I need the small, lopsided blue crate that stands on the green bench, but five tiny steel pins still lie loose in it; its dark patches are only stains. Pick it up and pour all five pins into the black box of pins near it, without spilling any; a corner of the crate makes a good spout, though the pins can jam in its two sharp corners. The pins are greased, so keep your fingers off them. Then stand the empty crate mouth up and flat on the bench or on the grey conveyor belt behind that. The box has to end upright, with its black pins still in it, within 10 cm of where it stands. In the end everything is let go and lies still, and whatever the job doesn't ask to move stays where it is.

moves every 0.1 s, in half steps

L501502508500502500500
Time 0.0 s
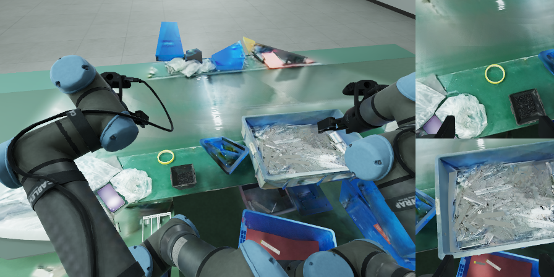C547 R609624376502587550600499499088 L440623379501587549600500498087

L503508530500510498500
L507518563502524498500
L516530598504536496500
L531544626507546495500
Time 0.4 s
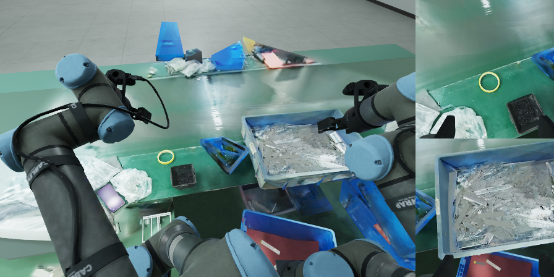C547 R609624376502587550600499499088 L442627392510586549598498482087

L549564648507554493500
L569584662509560493500
L595606667509564493500
L621626664511568491500
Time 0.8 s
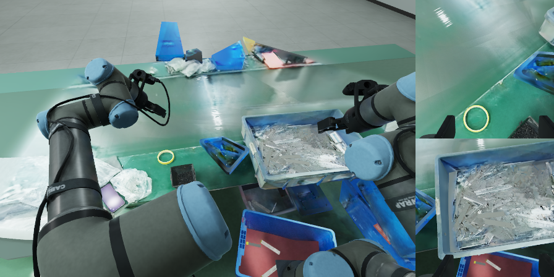C547 R609624376502587550600499499088 L455643420532583546585496447087

L645644648511568489500
L663658628513568487500
L676664603513564487500
L679668577513560489500
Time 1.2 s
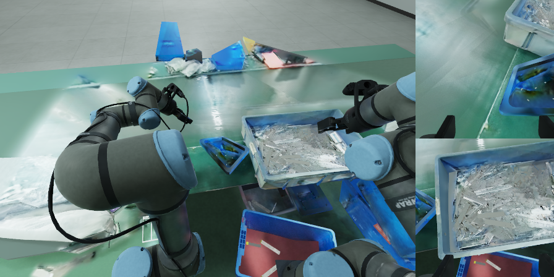C547 R609624376502587550600499499088 L485672443555576533555496417087

L674662549511554489500
L658648525509548489500
L634624508509538489500
L602594501507528493500
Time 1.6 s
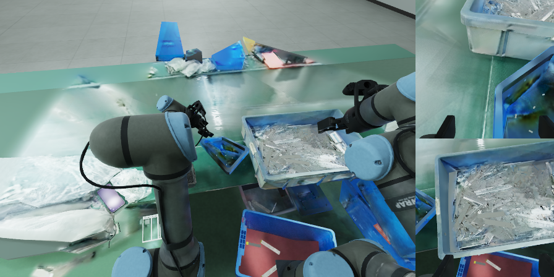C547 R609624376502587550600499499088 L512697447568571520530499404087

L565560497505518494500
L528528497500508498500
L506506501
hold
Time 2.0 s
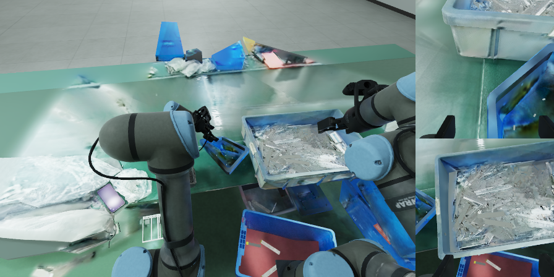C547 R609624376502587550600499499088 L518703447570570517524499403087

hold
hold
L500510502500500500460
L500522504500500500460
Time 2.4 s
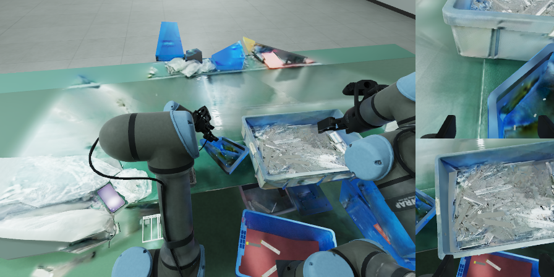C547 R609624376502587550600499499088 L518704447570570517524500403078

L500532504500500500460
L500534500500500500465
L500530498500500500481
L500526498500500500487
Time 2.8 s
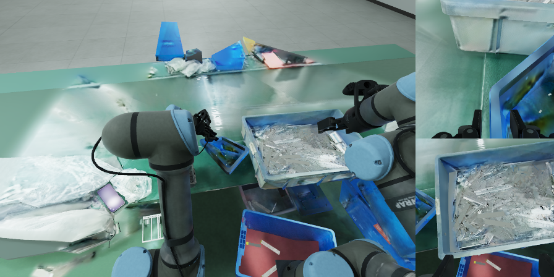C547 R609624376502587550600499499088 L518709447570570518524500403034

L500520498
L500518498
L500512498500500500466
L500510498500500500466
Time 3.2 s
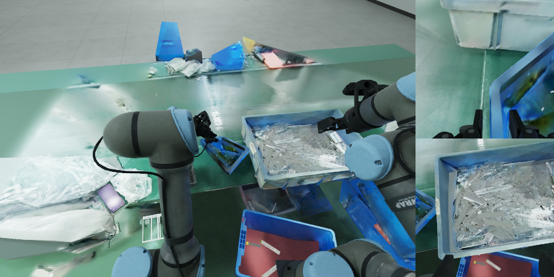C547 R609624376502587550600499499088 L518711447570569518524500403032

L500504498500500500468
L500504498500500500485
L492496497498500500486
L486490497498500500486
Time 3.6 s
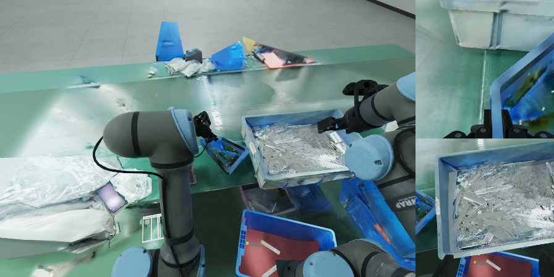C547 R609624376502587550600499499088 L518711447570569518524500403013

L479482494498498502486
L477476493502494504490
L475476489499490508490
L477476489499490508490
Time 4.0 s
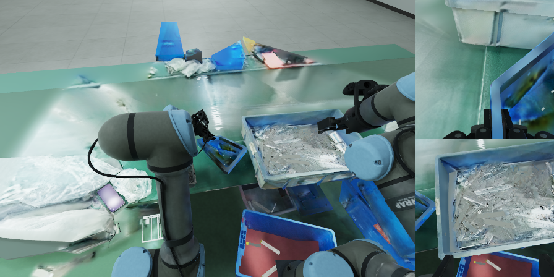C547 R609624376502587550600499499088 L513708446567572519528500404013

L477476489499490510490
L477478488499490510490
L475478485499490512490
L477478486497490510490
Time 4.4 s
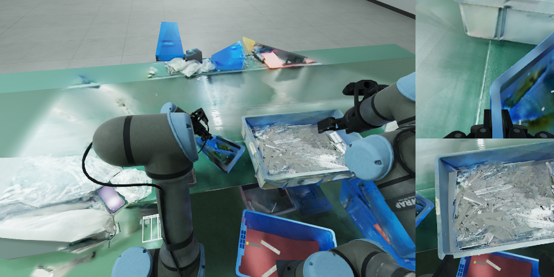C547 R609624376502587550600499499088 L509704443561576522534501406013

L479478486497490512490
L479478486497490514490
L477478486496492516490
L480478484496492516490
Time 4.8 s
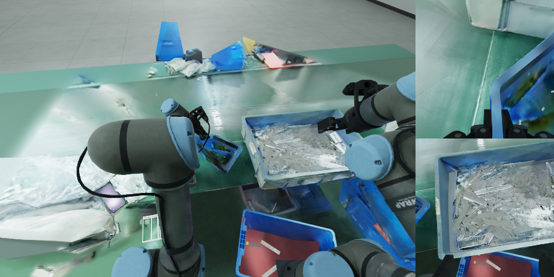C547 R609624376502587550600499499088 L505700441552582524539502408013

L480478484494492515490
L480478484496492516490
L478478484494492515490
L479478486496492516490
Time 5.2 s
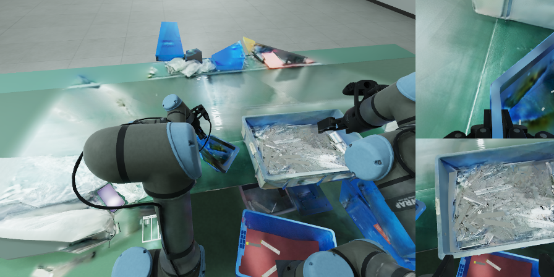C547 R609624376502587550600499499088 L501697437543587523543503410013

L479478486494492515490
L479476486494492515490
L477476486494492515490
L479476486494492515490
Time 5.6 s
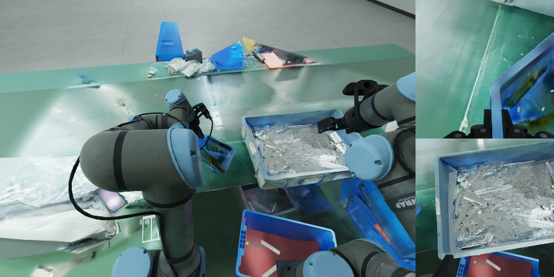C547 R609624376502587550600499499088 L497694434533592521548504412013

L479478486494492515490
L479476486494492515490
L477476486495492513490
L479476486495492513490
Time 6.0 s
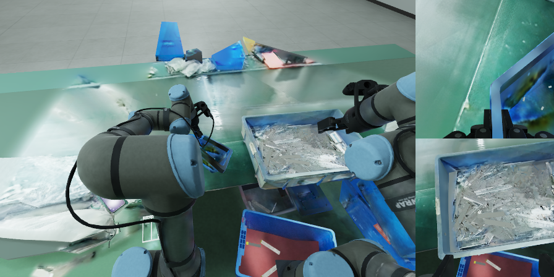C547 R609624376502587550600499499088 L493690432523595519552505414013

L479476486495492513490
L479478486494492515490
L477476486494494515490
L479478486495494513490
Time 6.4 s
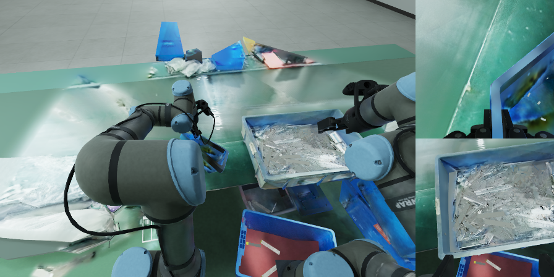C547 R609624376502587550600499499088 L490687429514598516555506416013

L478476484493494513490
L478478484493492513490
L478476484492492515490
L479478486495492513490
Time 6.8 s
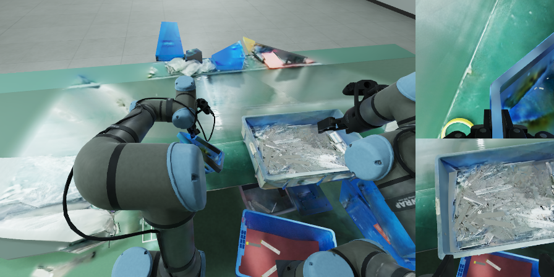C547 R609624376502587550600499499088 L486684426505599512558507419013

L479478486493492513490
L477478486493492513490
L478478484493492513490
L478480484493492513490
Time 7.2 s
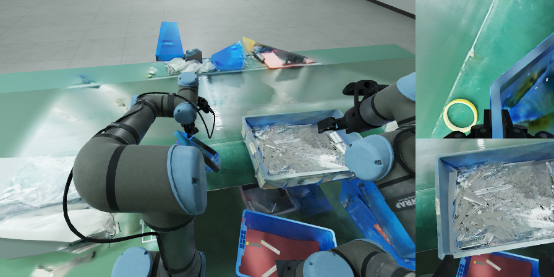C547 R609624376502587550600499499088 L481680422495600506561508422013

L481480486493494511490
L485482490493494511490
L490490495497498506490
L496496500
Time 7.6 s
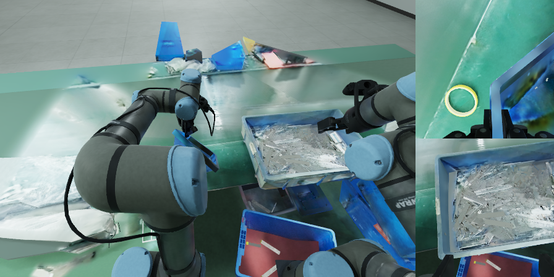C547 R609624376502587550600499499088 L479678421489599502563509423013

hold
hold
hold
L491492493495496506490
L483484488493494509490
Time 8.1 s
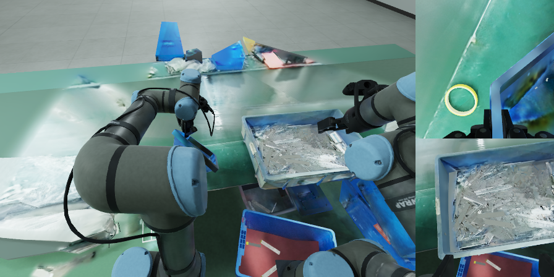C547 R609624376502587550600499499088 L478677420488599501564509423013

L477480486491492513490
L477484486491494513490
L478484484488492515490
L476484483488492517490
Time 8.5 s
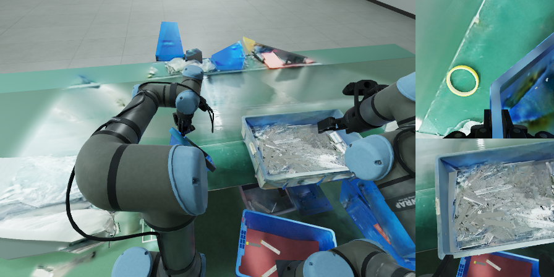C547 R609624376502587550600499499088 L474674417479598494567509426013

L478484484488492515490
L476486483486492515490
L476488481486492517490
L474490483484492518490
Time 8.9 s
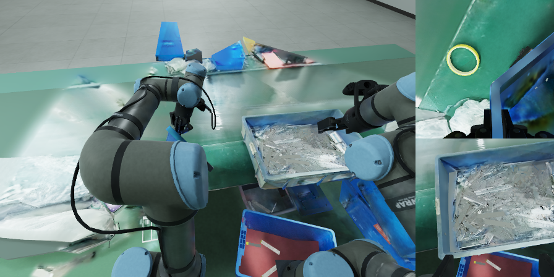C547 R609624376502587550600499499088 L470671414472595485569510429013

L478492484486492517490
L476492483484490516490
L476492481484490516490
L472494483482490518490
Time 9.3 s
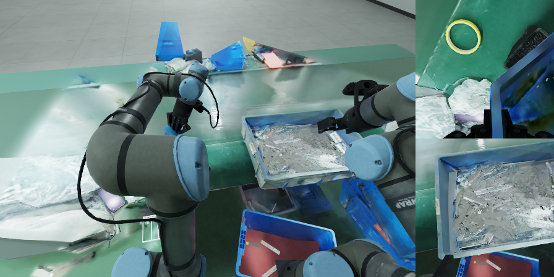C547 R609624376502587550600499499088 L464669410462588473573511432013

L474496483482490518490
L474498483480488520490
L475498485478486520490
L477502488476484520490
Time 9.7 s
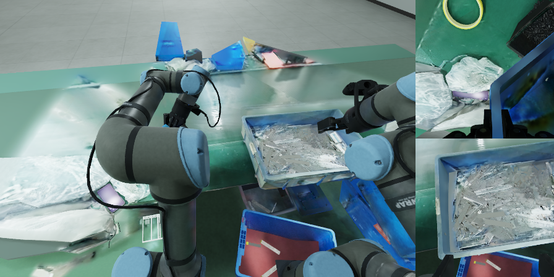C547 R609624376502587550600499499088 L460669407454579458577511437013

L479504490476482520490
L479506492474478519490
L480506496472474521490
L482508498470472519490
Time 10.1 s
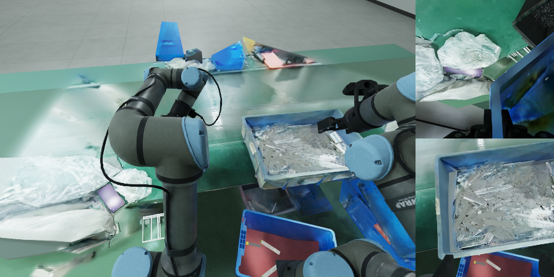C547 R609624376502587550600499499088 L456670405453564439584511446013

L484510500470470519490
L486512502470470515490
L487514505468470515490
L489516505466470513490
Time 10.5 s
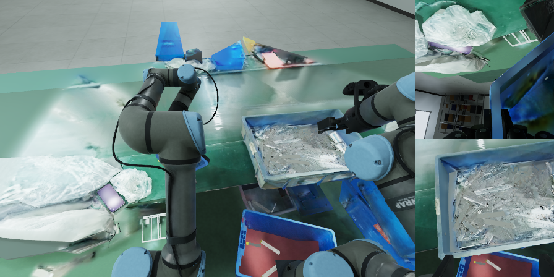C547 R609624376502587550600499499088 L454671406461546420591511461013

L489518507466470513490
L489518507467468511490
L489520509465470508490
L489520509465470506490
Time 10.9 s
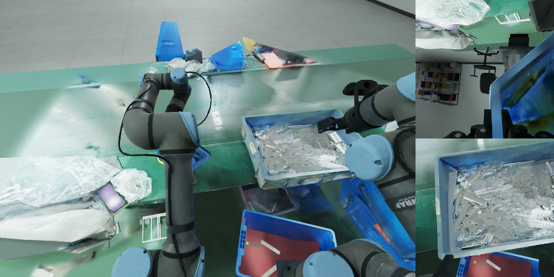C547 R609624376502587550600499499088 L452674407475525406597510477013

L489522509465470504490
L487522507464470502490
L485522506464472500490
L485522506464474500490
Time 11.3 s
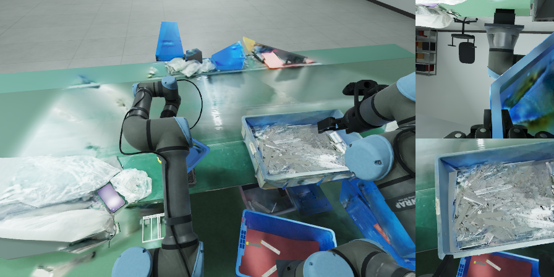C547 R609624376502587550600499499088 L450678408493503400599508493013

L487520507466476498490
L491516505474482499490
L490514503478484498490
L490512501478486498490
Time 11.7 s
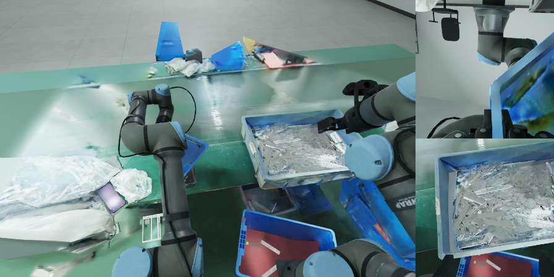C547 R609624376502587550600499499088 L448681409505486401600507504013

L488514503476484495490
L494510501482490496490
L494510501486492497490
L496510502486492499490
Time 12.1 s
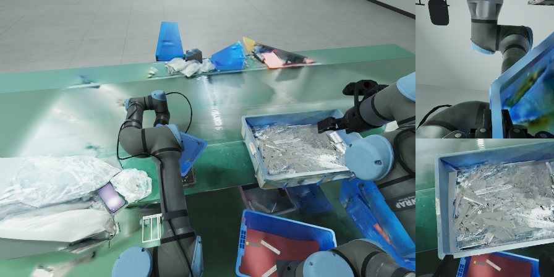C547 R609624376502587550600499499088 L446682409511475404599505510013

L496496502490494499490
L498480500
L500468500
L500466500
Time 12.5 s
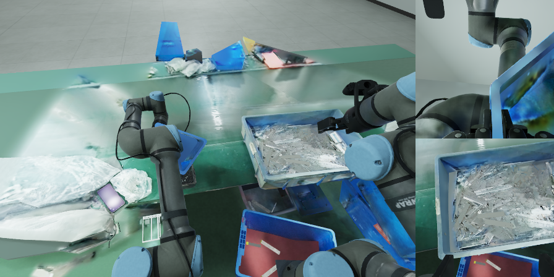C547 R609624376502587550600499499088 L446679410513472405599506512013

L500478500
L500490500
hold
hold
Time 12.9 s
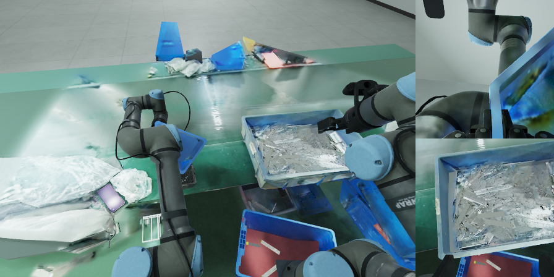C547 R609624376502587550600499499088 L446677410513472405599506512013

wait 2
L506494499514500501490
L512488497526502505490
L518480500539502508490
L518480504543502509490
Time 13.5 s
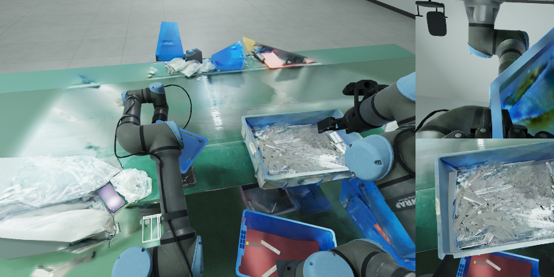C547 R609624376502587550600499499088 L448675410512489401599507512013

L519480510545504509490
L519482514543504509490
L518484518541506508490
L516484522543504509490
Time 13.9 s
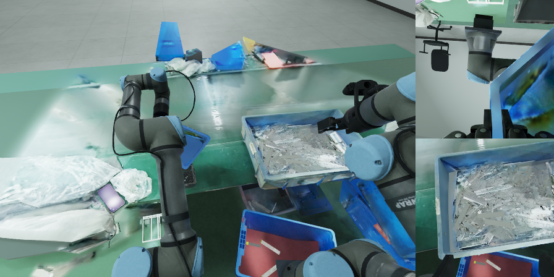C547 R609624376502587550600499499088 L451672412509517402599509511013

L518488524544506507490
L515492526544506507490
L517500526544506507490
L517504528544506507490
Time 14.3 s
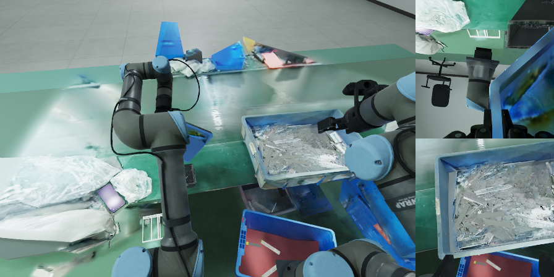C547 R609624376502587550600499499088 L454672417505544410599511510013

L519510526544508505490
L520512524544512505490
L518518520544514505490
L518518518544516505490
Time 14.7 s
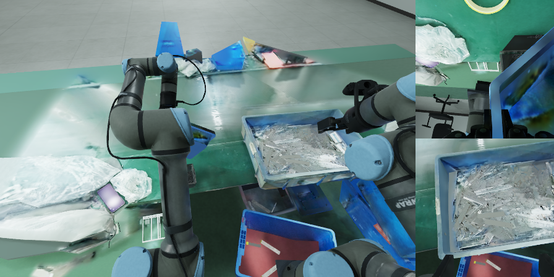C547 R609624376502587550600499499088 L457674421497567426599511506013

L518522516542516502490
L518522516540516500490
L519524514538514498490
L519522514538514498490
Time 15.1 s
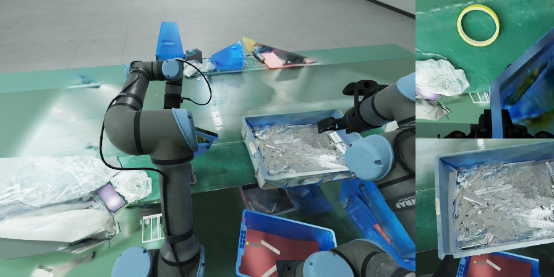C547 R609624376502587550600499499088 L460679424491583445599511500013

L519522512538514498490
L521524514540516498490
L519524512539516496490
L521524514539516496490
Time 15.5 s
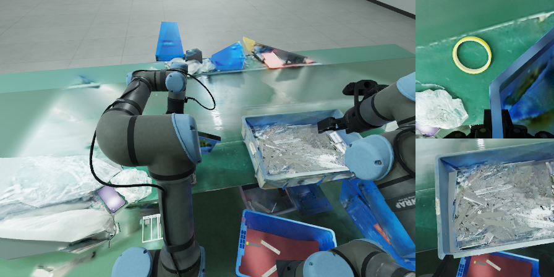C547 R609624376502587550600499499088 L464683427488594469599510493013

L519524512537514494490
L521524512539514494490
L519524512537516492490
L521524512537516492490
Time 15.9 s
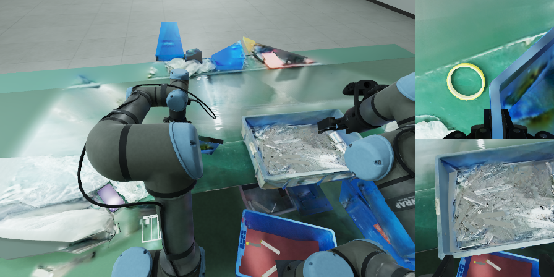C547 R609624376502587550600499499088 L467688429490599493599509485013

L521524512535516490490
L519524512537514490490
L517524512537514490490
L519524512535514490490
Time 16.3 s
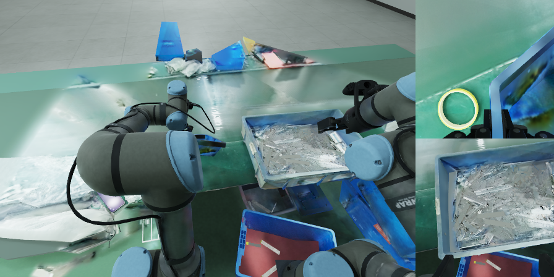C547 R609624376502587550600499499088 L471692432497599517597507478013

L519522512536514488490
L519522512534514486490
L517524510534514486490
L517524510534516486490
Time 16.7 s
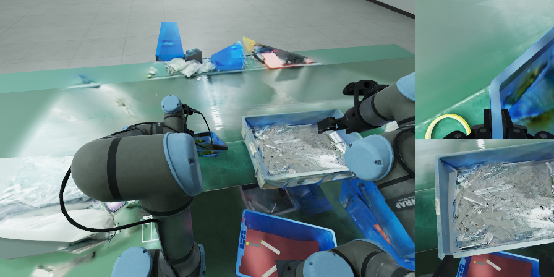C547 R609624376502587550600499499088 L474696434507593537595504471013

L517526510534516486490
L515526510532514485490
L509518507519508490490
L510516505517508490490
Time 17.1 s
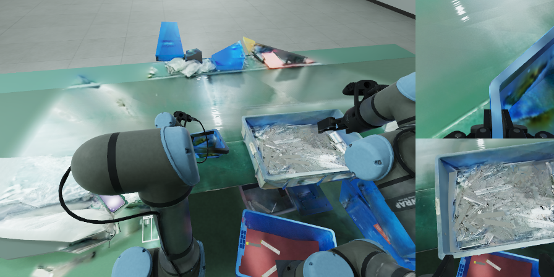C547 R609624376502587550600499499088 L477700435518584552593503464013

L510516505515510490490
L512524505519512488490
L510520505517510492490
L508518503513508493490
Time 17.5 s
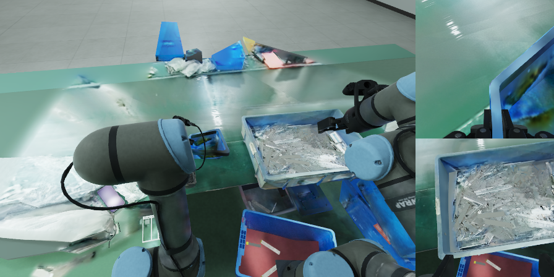C547 R609624376502587550600499499088 L479703437526577559591501458013

L506516503509508495490
L504516502505506494490
L504516502504506496490
L504514500504506496490
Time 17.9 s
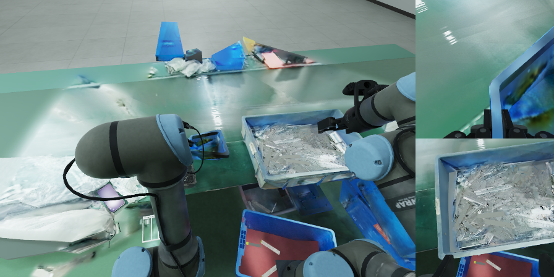C547 R609624376502587550600499499088 L479706437531574560589500454013

L504512500506506497490
L504512500504504496490
L504510500504504496490
L504510500
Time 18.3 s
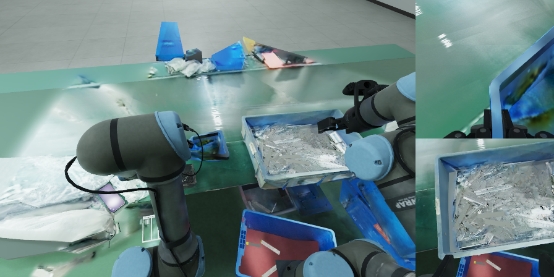C547 R609624376502587550600499499088 L480708437534571562588500452013

L502508500504504498490
L502508500502504498490
L502506500
L502506500
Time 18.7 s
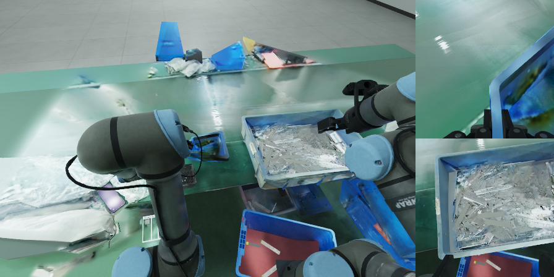C547 R609624376502587550600499499088 L481709437536570562587500450013

L500506500502502498490
L500504502
L500506500
L500506500
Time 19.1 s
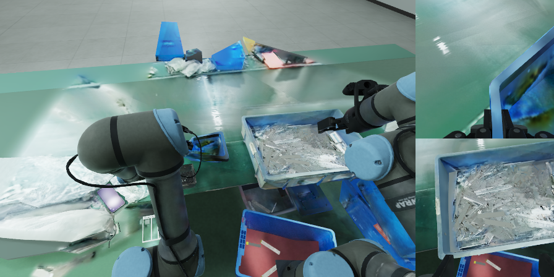C547 R609624376502587550600499499088 L481710438537569562586500449013

L500506500
L500506500
L500506500
L500506498
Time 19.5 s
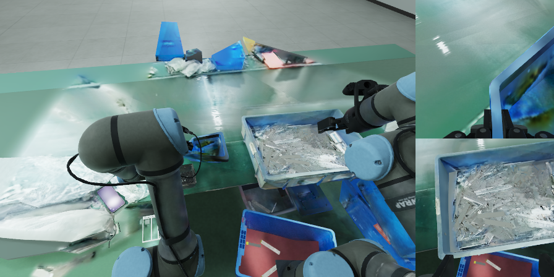C547 R609624376502587550600499499088 L481711438537569562586500449013

L500506498
L500506498
hold
hold
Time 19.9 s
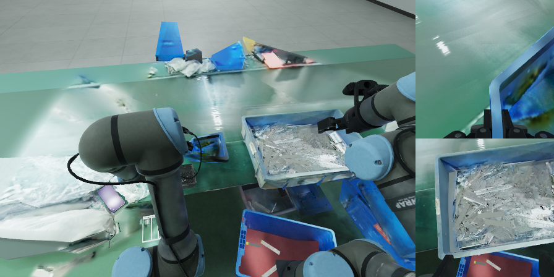C547 R609624376502587550600499499088 L481711438537569562586500449013

hold
hold
L500502500498500500540
L500502500498500500540
L500498500498500500540
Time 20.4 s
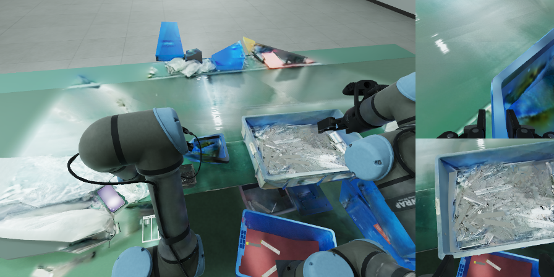C547 R609624376502587550600499499088 L481712437537570561586499449025

L500488502502500500540
L498478498502500500540
L496470496500500500536
L497466494500500500523
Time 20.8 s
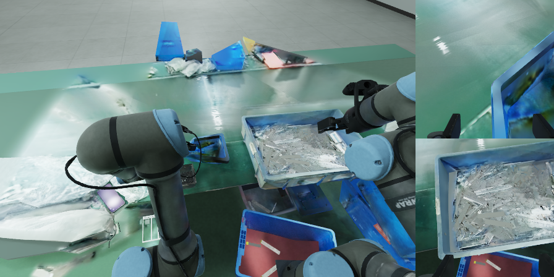C547 R609624376502587550600499499088 L480708437537570562586500449082

L497466494500500500510
L497466494
L495464491
L497464492
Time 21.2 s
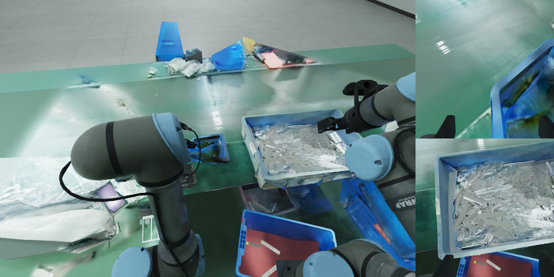C547 R609624376502587550600499499088 L480702436537570562586500449087

L497468494
L498480496
L498492498
hold
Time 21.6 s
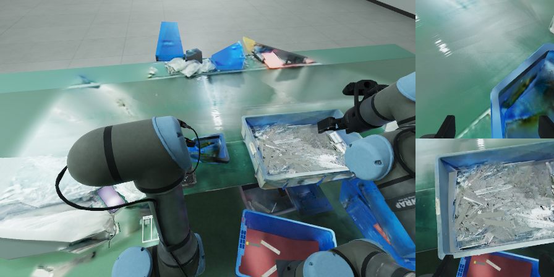C547 R609624376502587550600499499088 L479699435537570562586500449087

hold
hold
hold
hold
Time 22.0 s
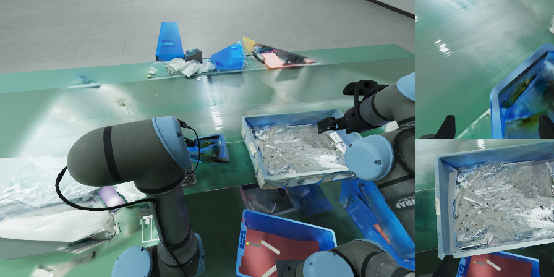C547 R609624376502587550600499499088 L479699435537569562586500449087

hold
hold
hold
hold
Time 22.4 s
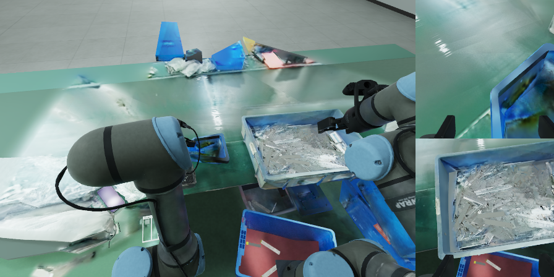C547 R609624376502587550600499499088 L479699435537569562586500449087

hold
hold
hold
hold
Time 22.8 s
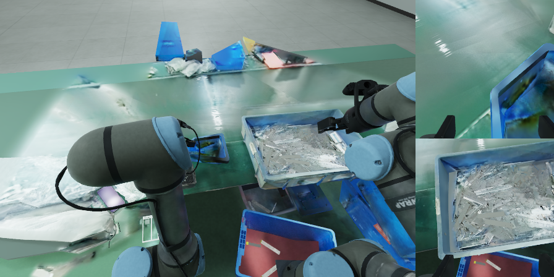C547 R609624376502587550600499499088 L479699435537569562586500449087

done
